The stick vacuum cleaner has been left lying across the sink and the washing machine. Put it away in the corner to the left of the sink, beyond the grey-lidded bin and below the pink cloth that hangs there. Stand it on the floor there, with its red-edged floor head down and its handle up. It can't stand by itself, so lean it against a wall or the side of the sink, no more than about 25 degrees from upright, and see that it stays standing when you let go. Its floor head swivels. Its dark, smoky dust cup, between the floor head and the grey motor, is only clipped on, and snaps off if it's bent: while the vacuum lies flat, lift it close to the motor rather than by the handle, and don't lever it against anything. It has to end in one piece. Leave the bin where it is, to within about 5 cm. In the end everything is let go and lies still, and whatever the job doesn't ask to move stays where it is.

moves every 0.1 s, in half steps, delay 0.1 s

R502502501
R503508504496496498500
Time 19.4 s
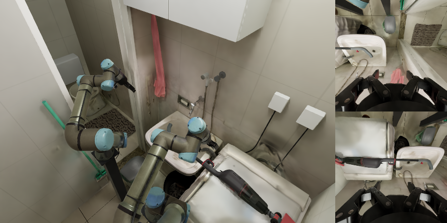C544 R557721414534588534429500570087 L430721542533588534430500571088

R508516506492490498500
R512526511487484495500
R520536514484478496500
R523544516482474495500
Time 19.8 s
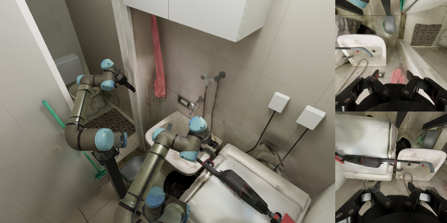C544 R558723415533589532425504566087 L430721542533588534430500571088

R525554517478470495500
R528560516475466496500
R530566515473462495500
R533572515472458497500
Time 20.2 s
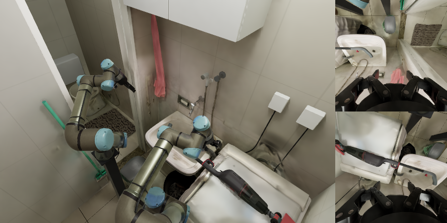C544 R562732418531592526415514551087 L430721542533588534430500571088

R532580512471456499500
R533584510472454502500
R533588506472452502500
R530590502474450502500
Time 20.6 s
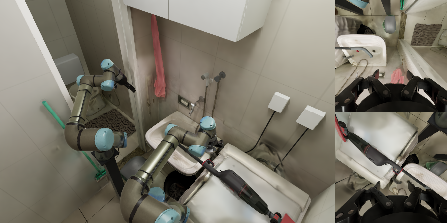C544 R569747420525596516404522519087 L430721542533588534430500571088

R530592498473450504500
R528592494474450507500
R527592491476450508500
R522590487479452510500
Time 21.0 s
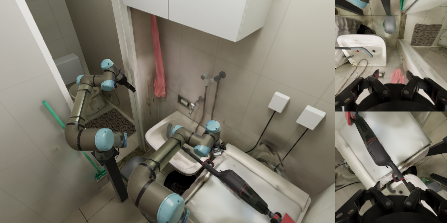C544 R574764420518598507403519484087 L430721542533588534430500571088

R521586486482454509500
R517582484482456509500
R515576483484460510500
R512570481486464511500
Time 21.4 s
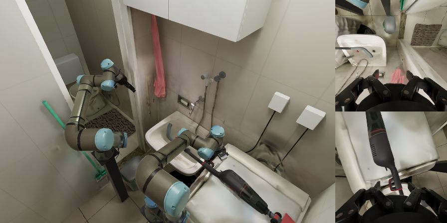C544 R578779417512599499411510455087 L430721542533588534430500571088

R509562482490468511500
R508554484491472509500
R506544488494478508500
R503532490495484504500
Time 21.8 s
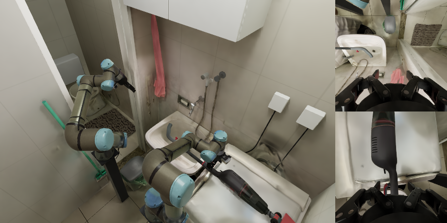C544 R580790414506600494421501438087 L430721542533588534430500571088

R501520494498490504500
R500508496
hold
hold
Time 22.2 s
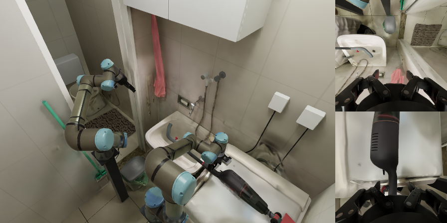C544 R580793413505600493425499434087 L430721542533588534430500571088

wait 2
L505506503500504500500
L522520509500514504500
L550544516503532508500
L582570519504548513500
L611596512507562517500
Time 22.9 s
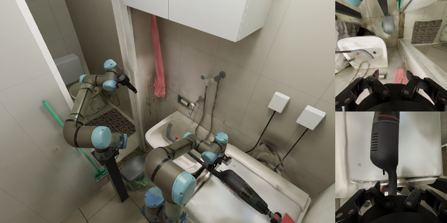C544 R580793413504600493425499434087 L435726544534589530439497579088

L639620497508574520500
L659642474510582521500
L672658444511588522500
L674668409514590521500
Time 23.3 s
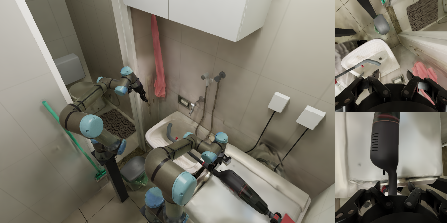C544 R580793413504600493425499434087 L457744544535591520475488596088

L666672378515592519500
L648672355516588517500
L623662343514582516500
L593646343513574514500
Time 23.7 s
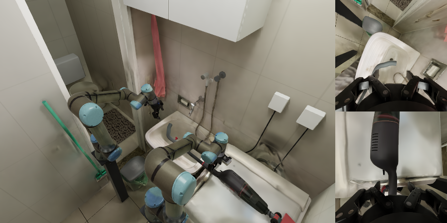C544 R580793413504600493425499434087 L490778521532594509538479590088

L564622357511562510500
L539594388510548507500
L521558428506530505500
L509526469503514504500
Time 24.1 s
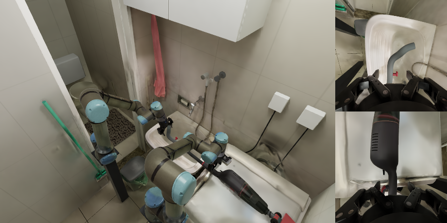C544 R580793413504600493425499434087 L501799497528596504569477568088

L502506492
hold
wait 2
R500508500 L501512498507498490495
R500518500 L502522496514498482495
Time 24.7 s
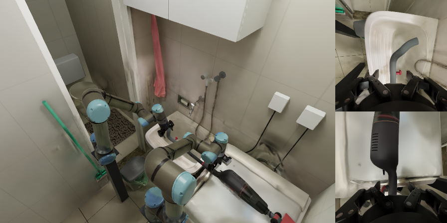C544 R580793413505600493425499434087 L502801495528596504572477566088

R501524498 L501530494517498480495
R501526498499500497491 L503530495517498480495
R501524498499500497491 L505532496520496479495
R501524498499500497492 L504530497517496480495
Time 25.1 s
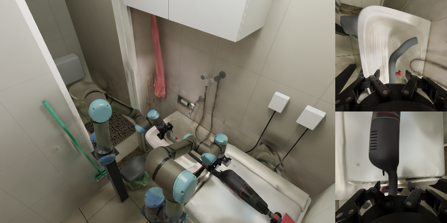C544 R580797413505600493425500434083 L502806494539591514567461563080

R501524498500500500495 L509528500517498480494
R501526498 L510528503518498478494
R499524497500500500495 L510526503517498480495
R499524497 L512524504517496480494
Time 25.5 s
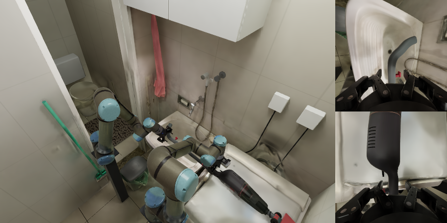C544 R580800413506600493425500434074 L504811494551582525559445559072

R499526497 L515524505518498478495
R501524498 L513522505516498481495
R502524496499500497492 L514520507516498481495
R502524496499500497492 L518518509520496479495
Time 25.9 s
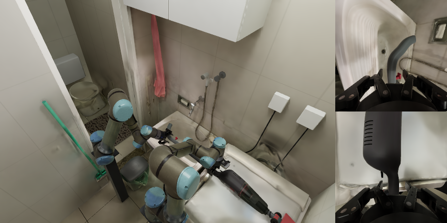C544 R580804413506600494425500434074 L507815495560572534551432553067

R501524498499500497492 L518518509517498480495
R500514500500500500460 L509510505510498489460
R500506500500500500460 L504500502502500496460
R499502497500500500460 L500498500500500500460
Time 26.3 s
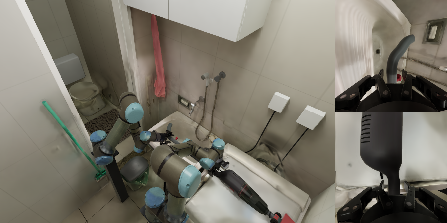C544 R581807413508600494425501434059 L509817497566562541543423547056

R498502499500500500460 L500498500500500500460
R497504496499500502460 L500500500500500500465
R497504496499500502460 L499500502500500500467
R497504496499500502460 L499500502500500500467
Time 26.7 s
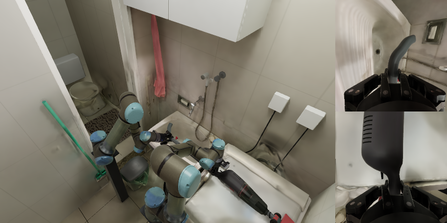C544 R581807413508600494425502434040 L509817497566562541543423547033

R497504496 L500498500500500500467
R497504496
R497504496
R497504496
R497504496
R496498498 L500494500
R496492498 L499488502
R496480498 L499476502
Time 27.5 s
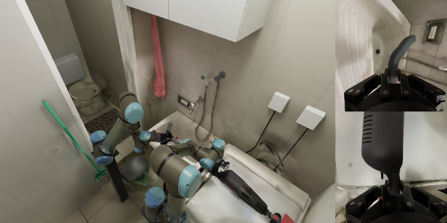C544 R581807412507600494425501434040 L509817497566562541543423547033

R499470502 L499470502
R497458505 L496460503
R497450510 L495456506
R496448512 L492454507
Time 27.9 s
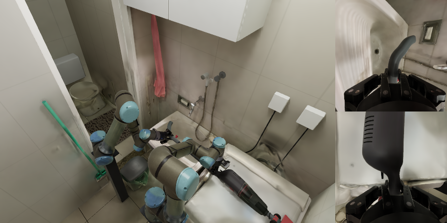C544 R580802412506600493425500434040 L509811497567562541543423547033

R496452512 L492458507
R495460511 L492468507
R495466511 L492472507
R498480508 L495486504
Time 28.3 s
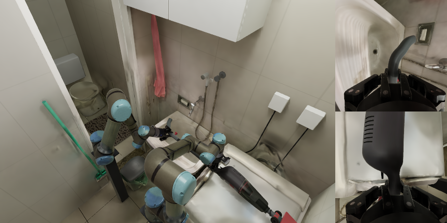C544 R579795414507600493425500434040 L507804498567562541543423547033

R502488505 L497494501
R503496504
R503496504
R503496504
R503496504
R503496504
R503496504
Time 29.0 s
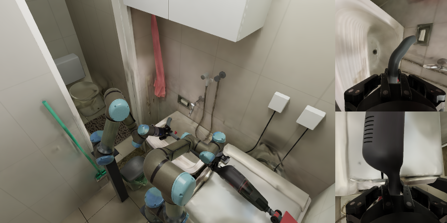C544 R578793414507600493425500434040 L507802499567562541543423547033

R501496503
R502498501
hold
hold
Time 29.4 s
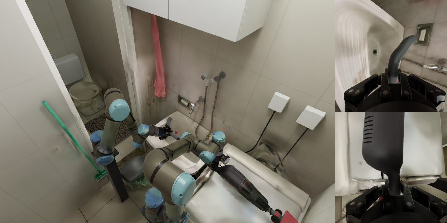C544 R578793414507600494425501434040 L507802499567562541543423547033

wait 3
R497496501 L497492501
R495492502 L495484502502500501490
R489480503503500504490 L490464506504500502490
R487474504504500505490 L487452507505500503490
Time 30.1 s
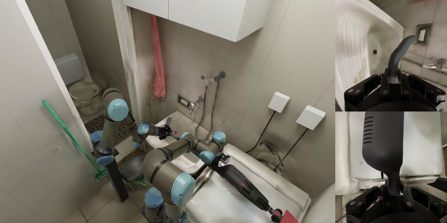C544 R578792415507600494425501434040 L506801499566563541543423547033

R483466507506500505490 L483438507506500505490
R480464508504500505490 L482434509506500505490
R479460510506500505490 L479430510506500505490
R479460510506500505490 L481428511507500504490
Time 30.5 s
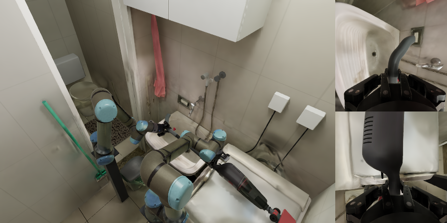C544 R575786416504600497425501434040 L503790501564563543546423545033

R480462508506500505490 L482428509507500504490
R480462508506500505490 L484428510507500504490
R480462508506500505490 L484428510507500504490
R479462510506500505490 L484428510507500504490
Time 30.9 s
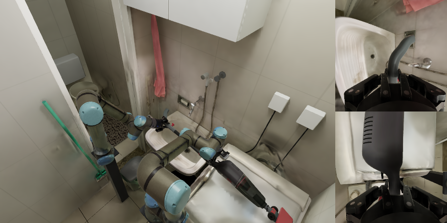C544 R572779417501600501425501434040 L500778502562563546548423542033

R479462510506500505490 L482428509507500504490
R479462510506500505490 L482428509507500504490
R478462509506500505490 L482428509507500504490
R479462510506500505490 L485428508504500505490
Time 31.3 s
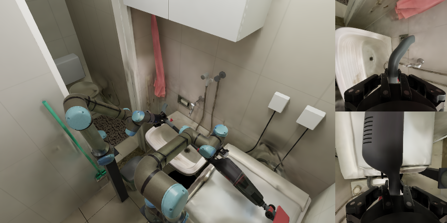C544 R569772419497600505425501434040 L497766504560563549550423538033

R477462511506500505490 L483428507504500505490
R478462511506500505490 L483428507507500504490
R477462511506500505490 L483428507507500504490
R478462511506500505490 L485428508507500504490
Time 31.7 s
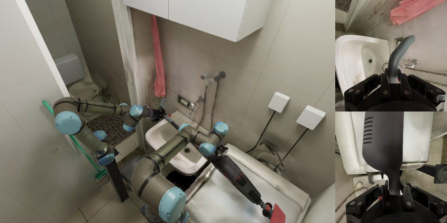C544 R565766421494599508425501434040 L494754505558564551553423536033

R477462511507500504490 L483428507507500504490
R476460512507500504490 L483430507507500504490
R476462512506500505490 L483428507507500504490
R478460513506500505490 L483428507506500505490
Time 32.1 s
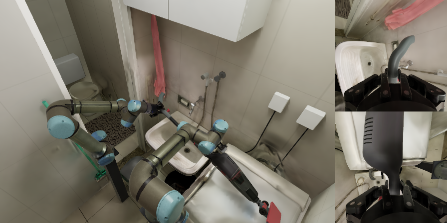C544 R562759423492599512425502434040 L491741506556563553555423533033

R476462512508500506490 L484428505507502504490
R477460511508500506490 L484428505507502504490
R476460512508500506490 L484430505507500504490
R476460512506500505490 L484430505506500505490
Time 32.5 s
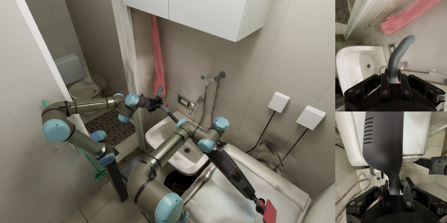C544 R558753424489598516425502434040 L488730507555562555557423529033

R474462511506500505490 L484430505507500504490
R476460512506500505490 L484430505507500504490
R475460514508500506490 L484430505507500504490
R475460514507500504490 L484428505507500504490
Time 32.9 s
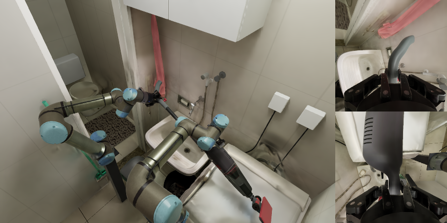C544 R554746427486597520424503434040 L485717509553562558560424526033

R473462513509500505490 L483430503507502504490
R473460513507500504490 L485430503507500504490
R473460513508500506490 L485430503506500505490
R475458514506500505490 L484430505507500504490
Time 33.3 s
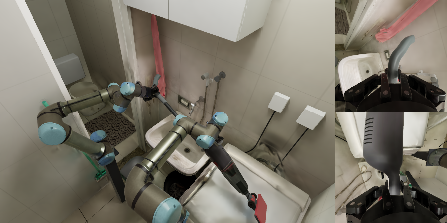C544 R550740429484596524424504435040 L482706509552561561562425523033

R475460514508500506490 L485430503507502504490
R474460516508500506490 L485430503507502504490
R472462515508500506490 L485428503506500505490
R472460515508500506490 L485430503507500504490
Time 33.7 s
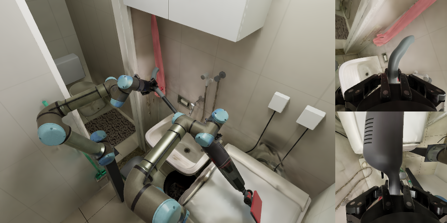C544 R546732431480594529424504435039 L479692510550559563564426519033

R472460515507500504490 L485432503507500504490
R472460515509500505490 L485432503507502504490
R471460517509500505490 L485430503507502504490
R472458515508500506490 L485432503507502504490
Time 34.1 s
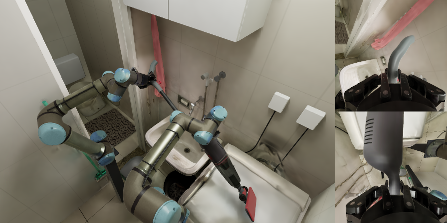C544 R542725434478592533424505435039 L476679511548558566566427516033

R471458517506502505490 L485432503509500505490
R471458517508502506490 L485432503508500506490
R471460517509502505490 L487430504509500505490
R471458517509500505490 L487428504507502504490
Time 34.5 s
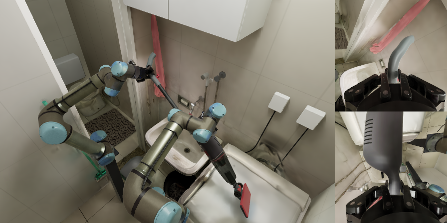C544 R538719437476590537423505436039 L474669512547556568568428512033

R470456519509500505490 L484426505509502505490
R468454519511500505490 L482424504509502505490
R465454520511500505490 L482422504509500505490
R466452523511502505490 L482420504509500505490
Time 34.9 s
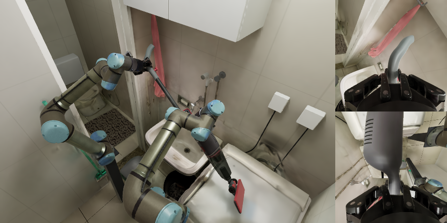C544 R532711440473587542423507437039 L471654513546554571571430507033

R463450524511502505490 L484414505511502505490
R462448526512502506490 L482412504511502505490
R459444528512502506490 L479406505512502506490
R458442530514502507490 L478404507513502505490
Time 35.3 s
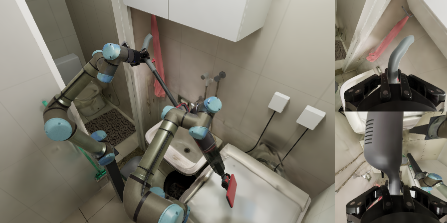C544 R526702444471583548422508439039 L468638514545551574573432502033

R454440533514502507490 L478398507515504505490
R451440535517502506490 L478396507515504505490
R450442537515504505490 L478398507515504505490
R451444535515504505490 L479404505515504505490
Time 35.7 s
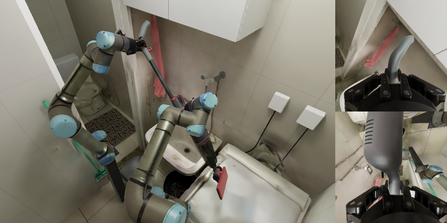C544 R519693450469578555420510440039 L464622515545546577575434495033

R464462527511504505490 L487430504511504505490
R475472519510502503490 L490450502507502504490
R482480513508502502490 L494468504505502503490
R485484512506502501490 L493474501
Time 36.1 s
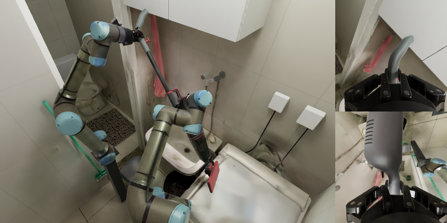C544 R512686455468572561419512443039 L462608515545542579577437489033

R483484511505502503490 L495472502506502501490
R482484513505502503490 L495472502506502501490
R478482516507502504490 L495466502508504502490
R480484517508502502490 L493466501505504503490
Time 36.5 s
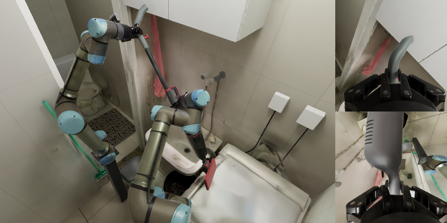C544 R510683457468570564418513445039 L460603516546539580578439486033

R478484516508502502490 L493466501505504503490
R480484517508502502490 L495468502505502503490
R479482514507502504490 L494468504508502502490
R478484516507504504490 L495466502508504502490
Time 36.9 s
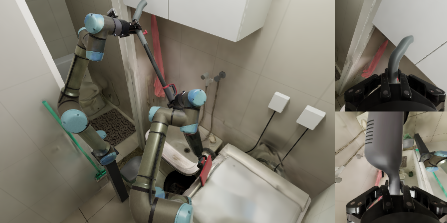C544 R506680461468566568416515447039 L459597516547537580578441482033

R477486519510504503490 L494466499510504503490
R476488521510504503490 L495464497510504503490
R476488521510504503490 L494466499510504503490
R475486519510504503490 L494466499508504502490
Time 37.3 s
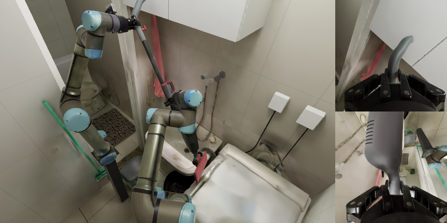C544 R502678464469562572415516450039 L458592516548534581579443477033

R476486521510504503490 L496466500508506502490
R477488519510504503490 L496468500508504502490
R476490521511504505490 L496470498510506503490
R474496520511506505490 L498472495512506504490
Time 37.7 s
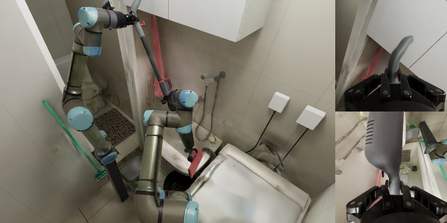C544 R498676467470558576413517453039 L457585516550530581579445472033

R476496521511506505490 L499472493512506504490
R474496520512506504490 L499472493512506504490
R476494521513506505490 L499472493512506504490
R473496522513506505490 L499472493512506504490
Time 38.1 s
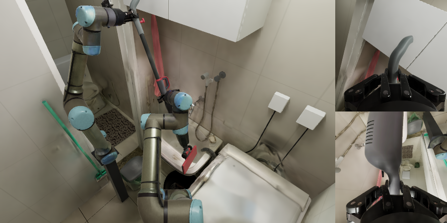C544 R494675472471551581411517458038 L457580515552525581579450465033

R481496515509504505490 L498480495509504505490
R481500515509504505490 L500482491509504505490
R481502515509504505490 L502482487509506505490
R474504520512506506490 L504480484513506505490
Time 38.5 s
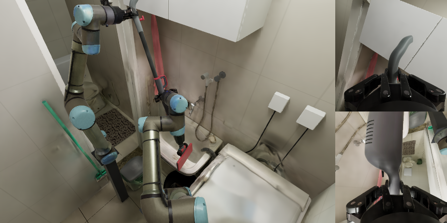C544 R490675475473545585409517461038 L458577514554522581580455459033

R474502520512506506490 L503480486513508505490
R474504520512506506490 L504480484513506505490
R478500516511506505490 L502482487509506505490
R478502516511506505490 L504484484511506505490
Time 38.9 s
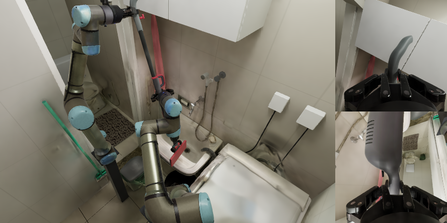C544 R485676479474538589407517466038 L459574511557518580579461453033

R477504515512506506490 L504486484511506505490
R475506519514506507490 L507486477514506507490
R475506519514508507490 L507486477512506506490
R474506520512508508490 L509486478512506506490
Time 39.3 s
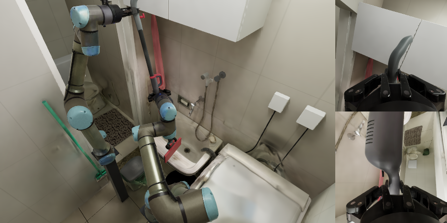C544 R481676482477530593405515471038 L460571508559515579579468447033

R482506513508506506490 L505492487509506505490
R482504513508504506490 L505490482509506505490
R480504512510504507490 L505492478511506505490
R473504518513506509490 L508490471513506509490
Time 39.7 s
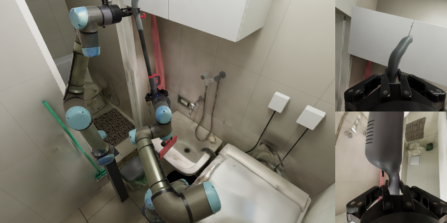C544 R478677484479524595404513475038 L461570506562513578578473443033

R474506516512506508490 L508492475512506508490
R477504515512506508490 L507492477510504507490
R483504511508504506490 L506492483509504505490
R484502510508504506490 L505494482509504505490
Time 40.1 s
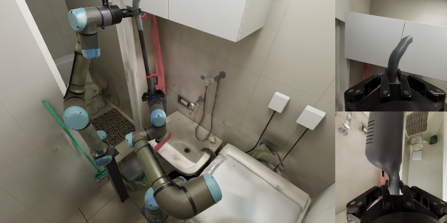C544 R473678488482515597403510480038 L463569501564511576577483438033

R485502508506504505490 L504494484507504504490
R482504509506504505490 L503496481506504505490
R487502509506502505490 L504496484506502505490
R487502509506502505490 L503496486507502504490
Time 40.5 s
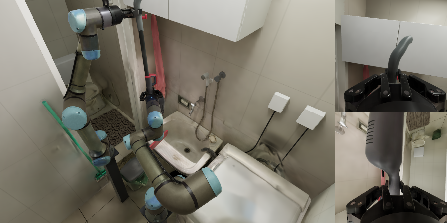C544 R470678489483511598402507483038 L465568498565509575576488436033

R487502507504502505490 L503496486507502504490
R488502505504504505490 L502496487505502503490
R491502504 L502496487
R493502505505502503490 L503498490504502502490
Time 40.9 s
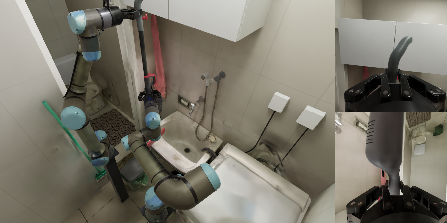C544 R468678490485507599401505484038 L466568495566508575575492434033

R493502505 L502498492
R491502504504502502490 L499498493504502502490
R492502503504502502490 L499496493
R492502503 L499496493504502502490
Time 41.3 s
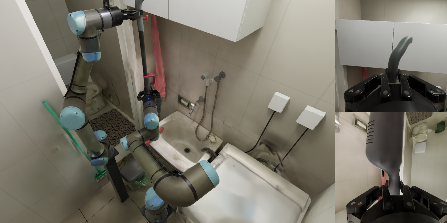C544 R467678491486505599401504485038 L466568494567508574574494433033

R496504503 L501496494
R495504502501500503540 L498498495
R494504504501500503540 L498496495502500501490
R494504504501500503540 L498498495
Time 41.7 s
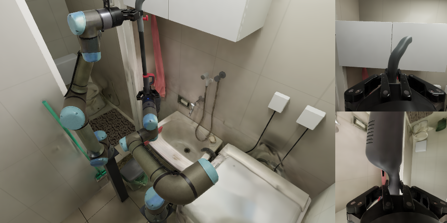C544 R466678492486502599401503486042 L467568493567508574574496433033

R495506504500502500540 L496494494504500502490
R494504504502502501529 L495494493
R494506504502502501516 L495492493
R494508504 L494492495503502499490
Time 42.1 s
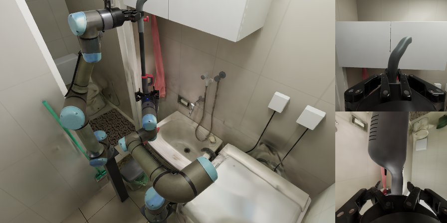C544 R465677492487501599401502487086 L468568492567508573574499433033

R495508504 L496494495
R493508505500500500500 L496494495
R495508504 L494494495
R496506503 L493492496
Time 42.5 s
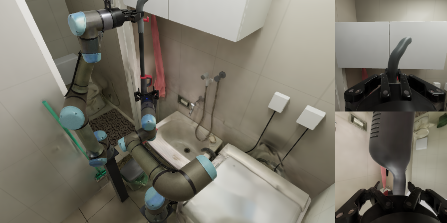C544 R465677493487500599401501487087 L468568491568508573573500432033

R499508502 L492494498
R499508502 L493494501
R499508502 L493494501
R499508502 L491492500
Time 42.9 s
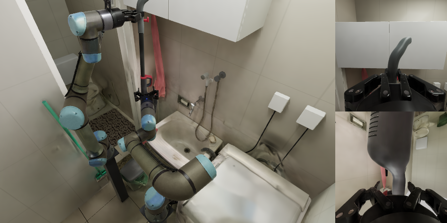C544 R464677493487499599401501487087 L468568491568508573573500432033

R500506500 L492494498
R500504500
hold
hold
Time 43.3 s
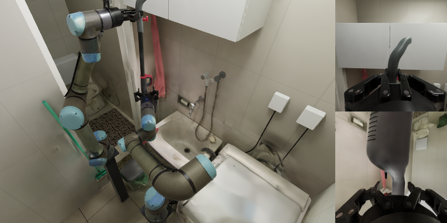C544 R464678493487500599401501487087 L467567491568507573573499432033

hold
R502504492497498501500
R507512472492492503500
R514528442482482504500
R519550411475474505500
R521572383467470508500
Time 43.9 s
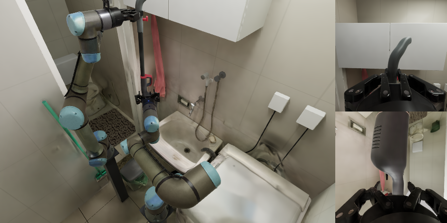C544 R466682486480507598402499480087 L467567491568507573573499432033

R517592365461470511500
R514600354458472517500
R507602362460476518500
R504586383466482514500
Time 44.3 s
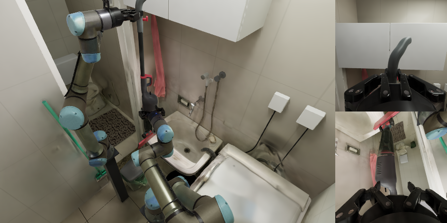C544 R469696466464525590407487466087 L467567491568507573573499432033

R501558424478488509500
R500524464491496504500
R500506491
hold
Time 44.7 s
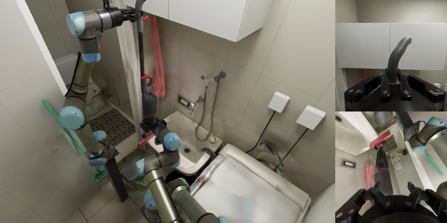C544 R469708450454536581411475461087 L467567491568507573573499432033

hold
hold
hold
L498502508502498501490
L487510529502490501490
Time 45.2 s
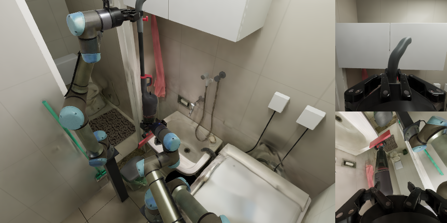C544 R469708450455536582411475462087 L467567491568507573573499432033

L471524561502480501490
L451538592500470500490
L433552614500462500490
L412566624500454500490
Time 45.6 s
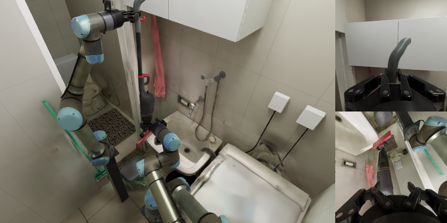C544 R469708450455536582411475462087 L461572503558507581582500442033

L393584625500450500490
L376596621500448500490
L363606610500448500490
L361612593500448500490
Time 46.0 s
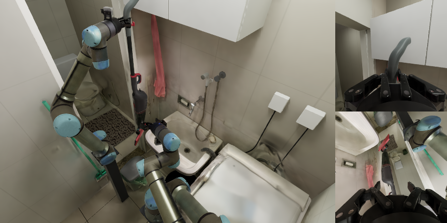C544 R469708450455536582411475462087 L445585522534507594594500466033

L362614573500450500490
L373608554500454500490
L388594539500462500490
L416574524500472500490
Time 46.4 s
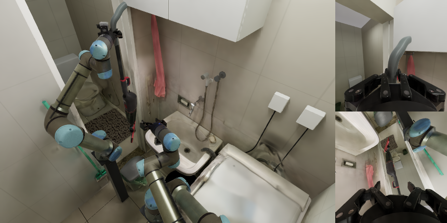C544 R469708450455536582411475462087 L417608538500507600600500500033

L446546513500482500490
L478520504500492500490
L495504502
hold
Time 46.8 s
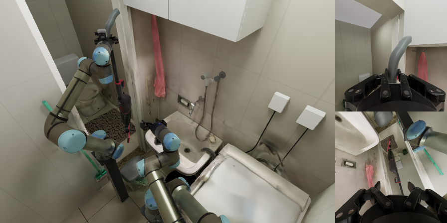C544 R469708450455536582411475462087 L408616540489507599599500511033

hold
hold
hold
hold
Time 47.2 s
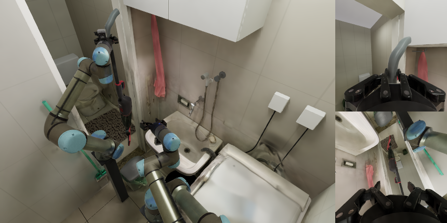C544 R469708450455536582411475462087 L408616540489507599599500511033

hold
hold
hold
hold
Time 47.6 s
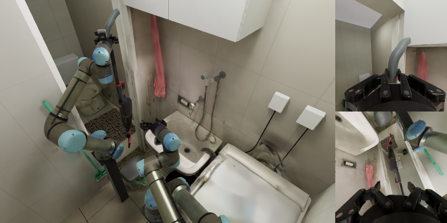C544 R469708450455536582411475462087 L408616540489507599599500511033

hold
L504502505
L517510515499504502490
L534524535499510502490
L553538554497514501490
L568552573497518501490
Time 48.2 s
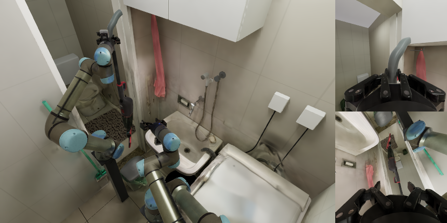C544 R469708450455536582411475462087 L411617543491507599600500509033

L583564585497522501490
L588580596496526503490
L593592604496528503490
L592602605496530503490
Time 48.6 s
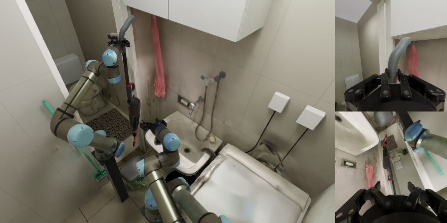C544 R469708450455536582411475462087 L427630560507509599600501493033

L590612604497532501490
L584620599497534501490
L576628593497536501490
L566632581499538502490
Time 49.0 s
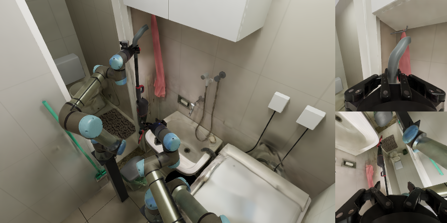C544 R469708450455536582411475462087 L443651579527512596596501473033

L559634566500538500490
L548636551500538500490
L538632535499538497490
L528628521501538498490
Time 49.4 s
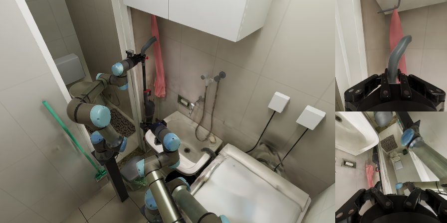C544 R469708450455536582411475462087 L454676590549512586587501451033

L522622505501536498490
L514612489503534499490
L508602479502532496490
L504594471502530496490
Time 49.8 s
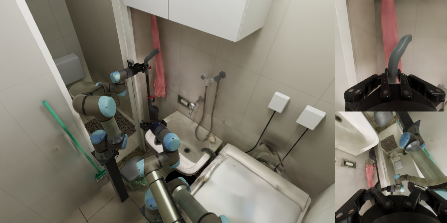C544 R469708450455536582411475462087 L457697591567511573574500432033

L502582465502528496490
L499570462503524499490
L499558463503520499490
L498546468501516498490
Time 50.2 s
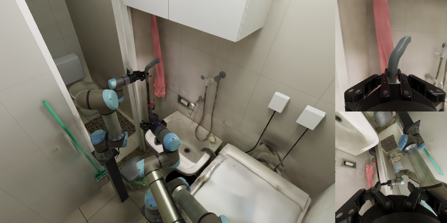C544 R469708450455536582411475462087 L458712585579508561561500421033

L499534475501512498490
L498520486501508498490
L499508493
hold
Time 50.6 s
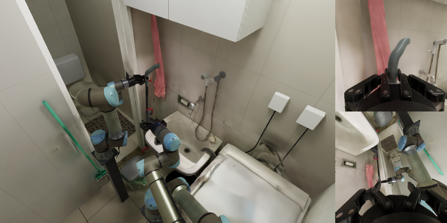C544 R469708450455536582411475462087 L458717580583507555556500417033

hold
hold
hold
hold
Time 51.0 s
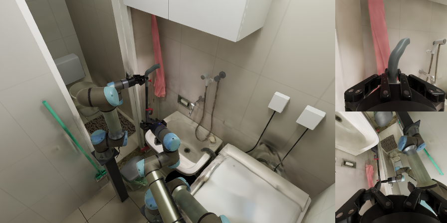C544 R469708450455536582411475462087 L458717580583507555555500417033

hold
hold
hold
hold
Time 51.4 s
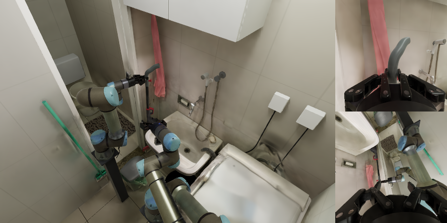C544 R469708450455536582411475462087 L458717580583507555555500417033

hold
hold
hold
L500506504
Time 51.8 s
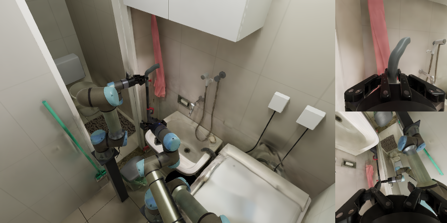C544 R469708450455536582411475462087 L458717580583507555555500417033

L498524517
L497550537500496500490
L497578555502494501490
L498600566502492501490
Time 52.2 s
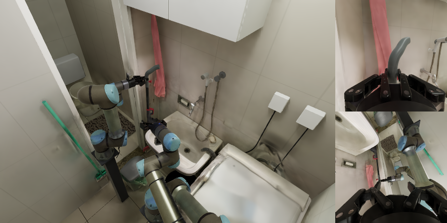C544 R469708450455536582411475462087 L457723584582507556556500417033

L499624567503494504490
L501644564503492504490
L503660555503492504490
L503668542502490501490
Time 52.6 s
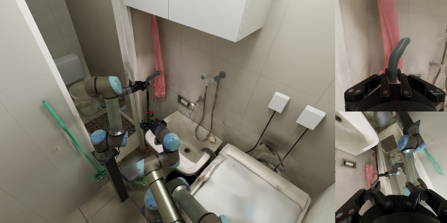C544 R469708450455536582411475462087 L457746596580508560560502420033

L505670525502492501490
L504666509502492501490
L504656497504492502490
L501638485504492502490
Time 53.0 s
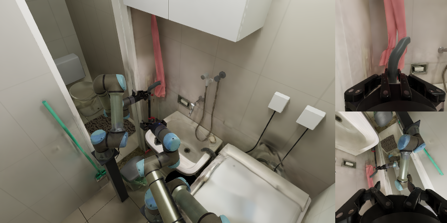C544 R469708450455536582411475462087 L458776600576508564564503423033

L502616479502494501490
L502586479
L503554486500498500490
L501524494
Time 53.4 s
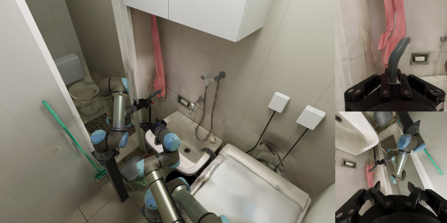C544 R469708450455536582411475462087 L458795597574508567567504426033

L501506498
hold
hold
hold
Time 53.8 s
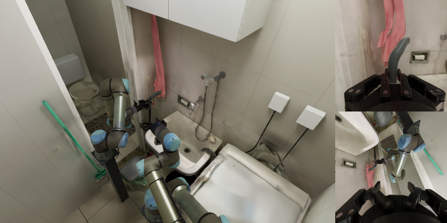C544 R469708450455536582411475462087 L458798596574507567567505426033

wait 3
L500502500
L500504500
L500506500
L499506502
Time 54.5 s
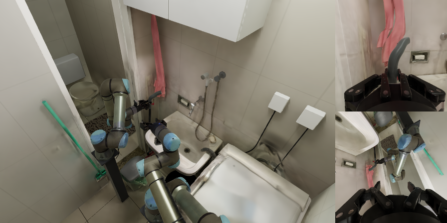C544 R469708450455536582411475462087 L458798596574507567567505426033

L499506502
L500504500
L498504499
L498506499
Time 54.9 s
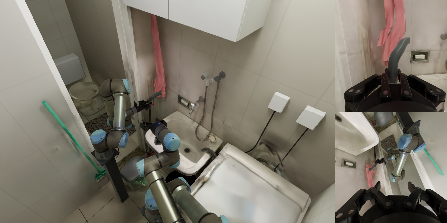C544 R469708450455536582411475462087 L458799596574507567567505426033

L500506500
L500506500
L500504500
L500506500
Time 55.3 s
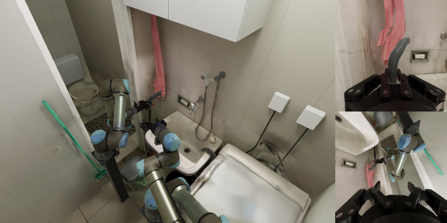C544 R469708450455536582411475462087 L458800596574507567567505426033

L500506500
L500506500
L500506500
L500506500
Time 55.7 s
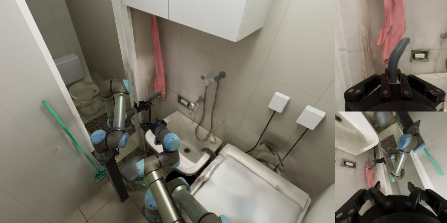C544 R469708450455536582411475462087 L458801596574507567567505426033

L500506500
L500506500
L499506502
L500500500
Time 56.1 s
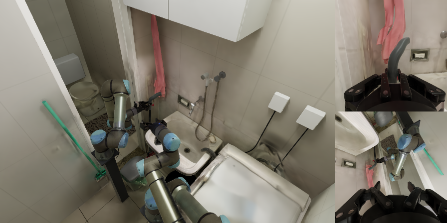C544 R469708450455536582411475462087 L458802596574507567567505426033

hold
hold
hold
L500502500
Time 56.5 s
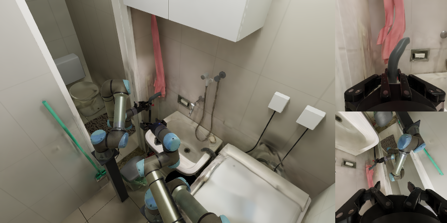C544 R469708450455536582411475462087 L458802596574507567567505426033

L500504500
L500506500
L500508500
L501508498
L501510498
L502510496
L502510496
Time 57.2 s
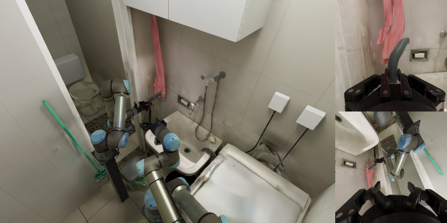C544 R469708450455536582411475462087 L458802596574507567567505426033

L502512496
L500512496
L500512496
L499512497
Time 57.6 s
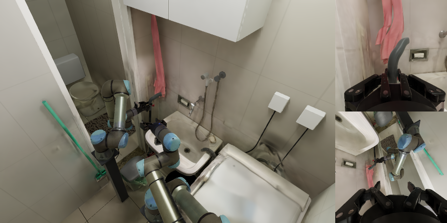C544 R469708450455536582411475462087 L459802595574506567567506426033

L500512500
L500508500
L500506500
L497506501
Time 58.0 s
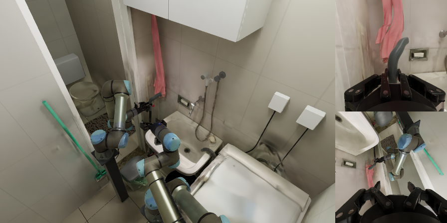C544 R469708450455536582411475462087 L459803594574507567567505426033

L497506501
L498504499
hold
hold
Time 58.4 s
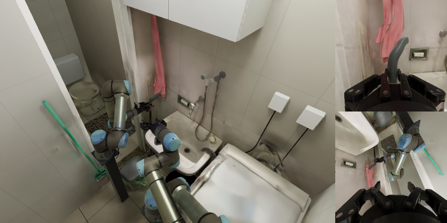C544 R469708450455536582411475462087 L459804594574507567567505426033

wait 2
L509512487
L532544451502504501490
L555582405502506501490
L564600371502508501490
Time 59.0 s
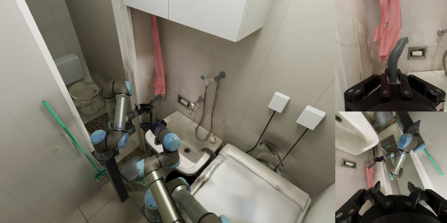C544 R469708450455536582411475462087 L460806592574507567567505426033

L555592366502506501490
L535562401
L516528450
L505506487
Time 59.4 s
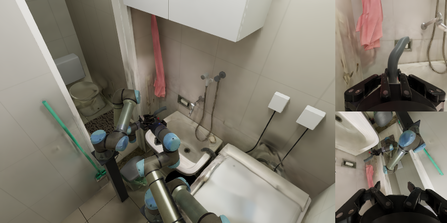C544 R469708450455536582411475462087 L471823569576507564564507423033

hold
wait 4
L502500496
L505500496500502500490
L505500496
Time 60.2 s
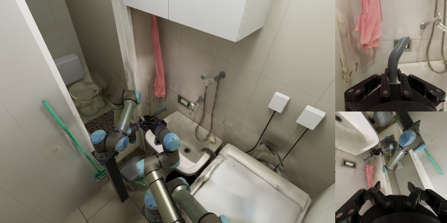C544 R469708450455536582411475462087 L471823568577507564564506423033

L505500496
L504500497
L504500497501500503490
L504500497
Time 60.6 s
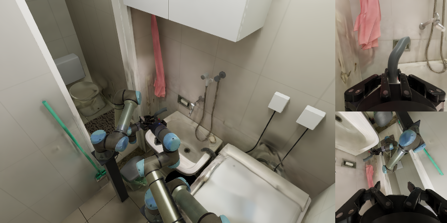C544 R469708450455536582411475462087 L472823567577507563563506423033

L504500497
L504500497
L504500497
L504500497
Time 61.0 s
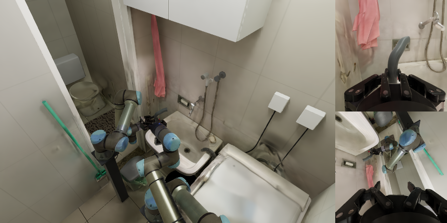C544 R469708450455536582411475462087 L473823566577508563563507423033

L504500497
L505500496
L505500496
L505500496
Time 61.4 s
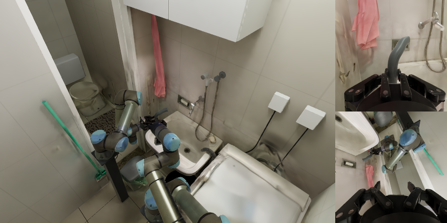C544 R469708450455536582411475462087 L473823566577508563563507423033

L504500497
L504500497502500501490
L504500497
L504500497
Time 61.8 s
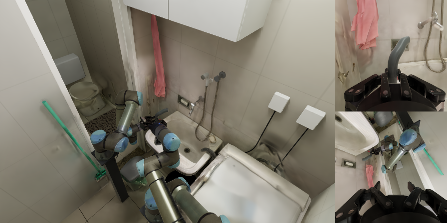C544 R469708450455536582411475462087 L474824565577508563563508423033

L504500497
L504500497
L500500500
hold
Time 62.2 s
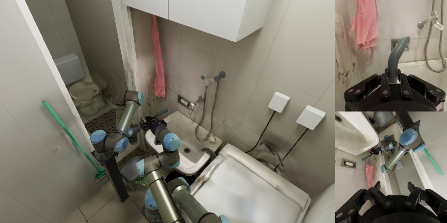C544 R469708450455536582411475462087 L474824565577508564563508423033

L499500502
hold
hold
hold
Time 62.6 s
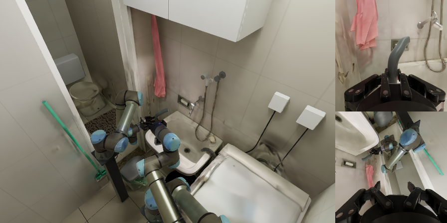C544 R469708450455536582411475462087 L474824565577508563563508423033

hold
L499500502500498500528
L499500502500498500528
L500500500500498500528
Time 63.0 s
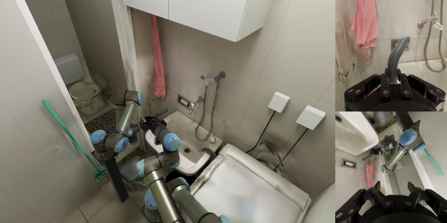C544 R469708450455536582411475462087 L474824565577507564563508423033

L501500498500500500521
L501500498500500500509
hold
hold
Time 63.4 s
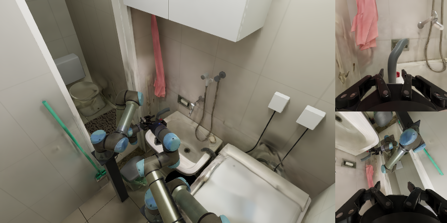C544 R469708450455536582411475462087 L474823565576507564564508423060

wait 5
L487492491
L476482481
L448458465
L433440455497500501500
L424422473491494504500
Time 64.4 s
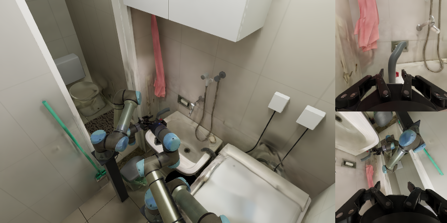C544 R469708450455536582411475462087 L468819560576508564564508423060

L431420494482488509500
L453436521476480512500
L471456530470476514500
L488474537469476516511
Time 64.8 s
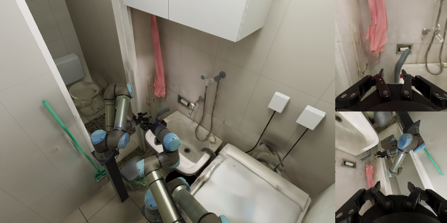C544 R469708450455536582411475462087 L457807560570520569570502428060

L488478532469476516511
L488480528470478514518
L487482525470476514508
L486482522470476514512
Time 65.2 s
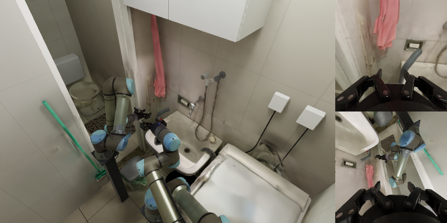C544 R469708450455536582411475462087 L455803565556540572580497440074

L487484520469476516506
L486482520469476516509
L485482517469476516500
L482482513470476514505
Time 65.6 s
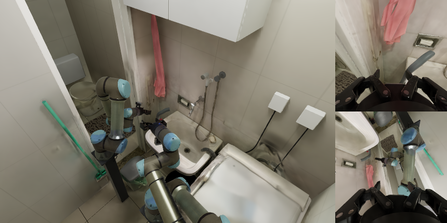C544 R469708450455536582411475462087 L453801568543557570587494452083

L483484511470476514500
L481484511469476513500
L482482509470476514500
L478482507470476514500
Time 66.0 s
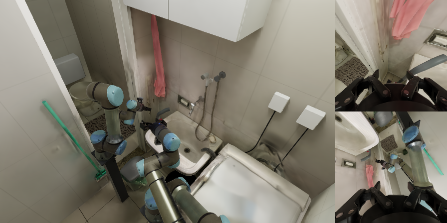C544 R469708450455536582411475462087 L449799570526574563594495467088

L479482505470478514500
L482484504474480511500
L487486503479484510500
L495492502490492506500
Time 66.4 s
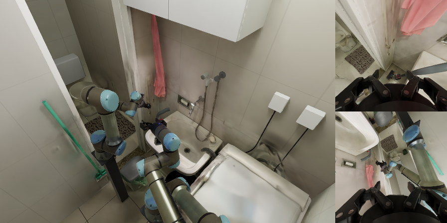C544 R469708450455536582411475462087 L445797571510587549598499482088

L498494504
hold
hold
hold
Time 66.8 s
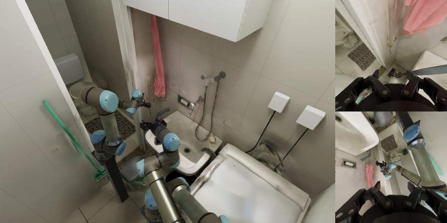C544 R469708450455536582411475462087 L445796571507588546599500484088

hold
hold
hold
hold
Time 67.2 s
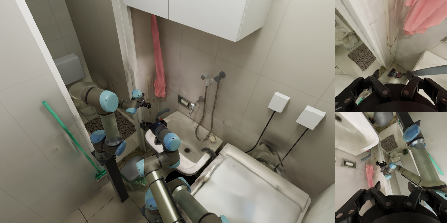C544 R469708450455536582411475462087 L445796571507588546599500484088

hold
hold
hold
hold
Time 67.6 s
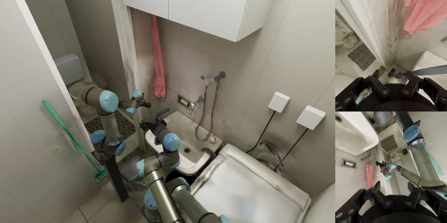C544 R469708450455536582411475461087 L445796571507588546599500484088

hold
hold
hold
hold
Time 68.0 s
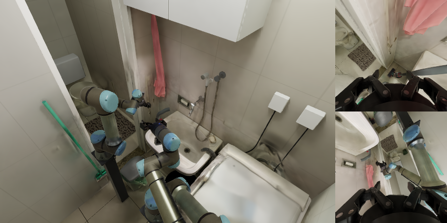C544 R469708450455536582411475461087 L445796571507588546599500484088

done
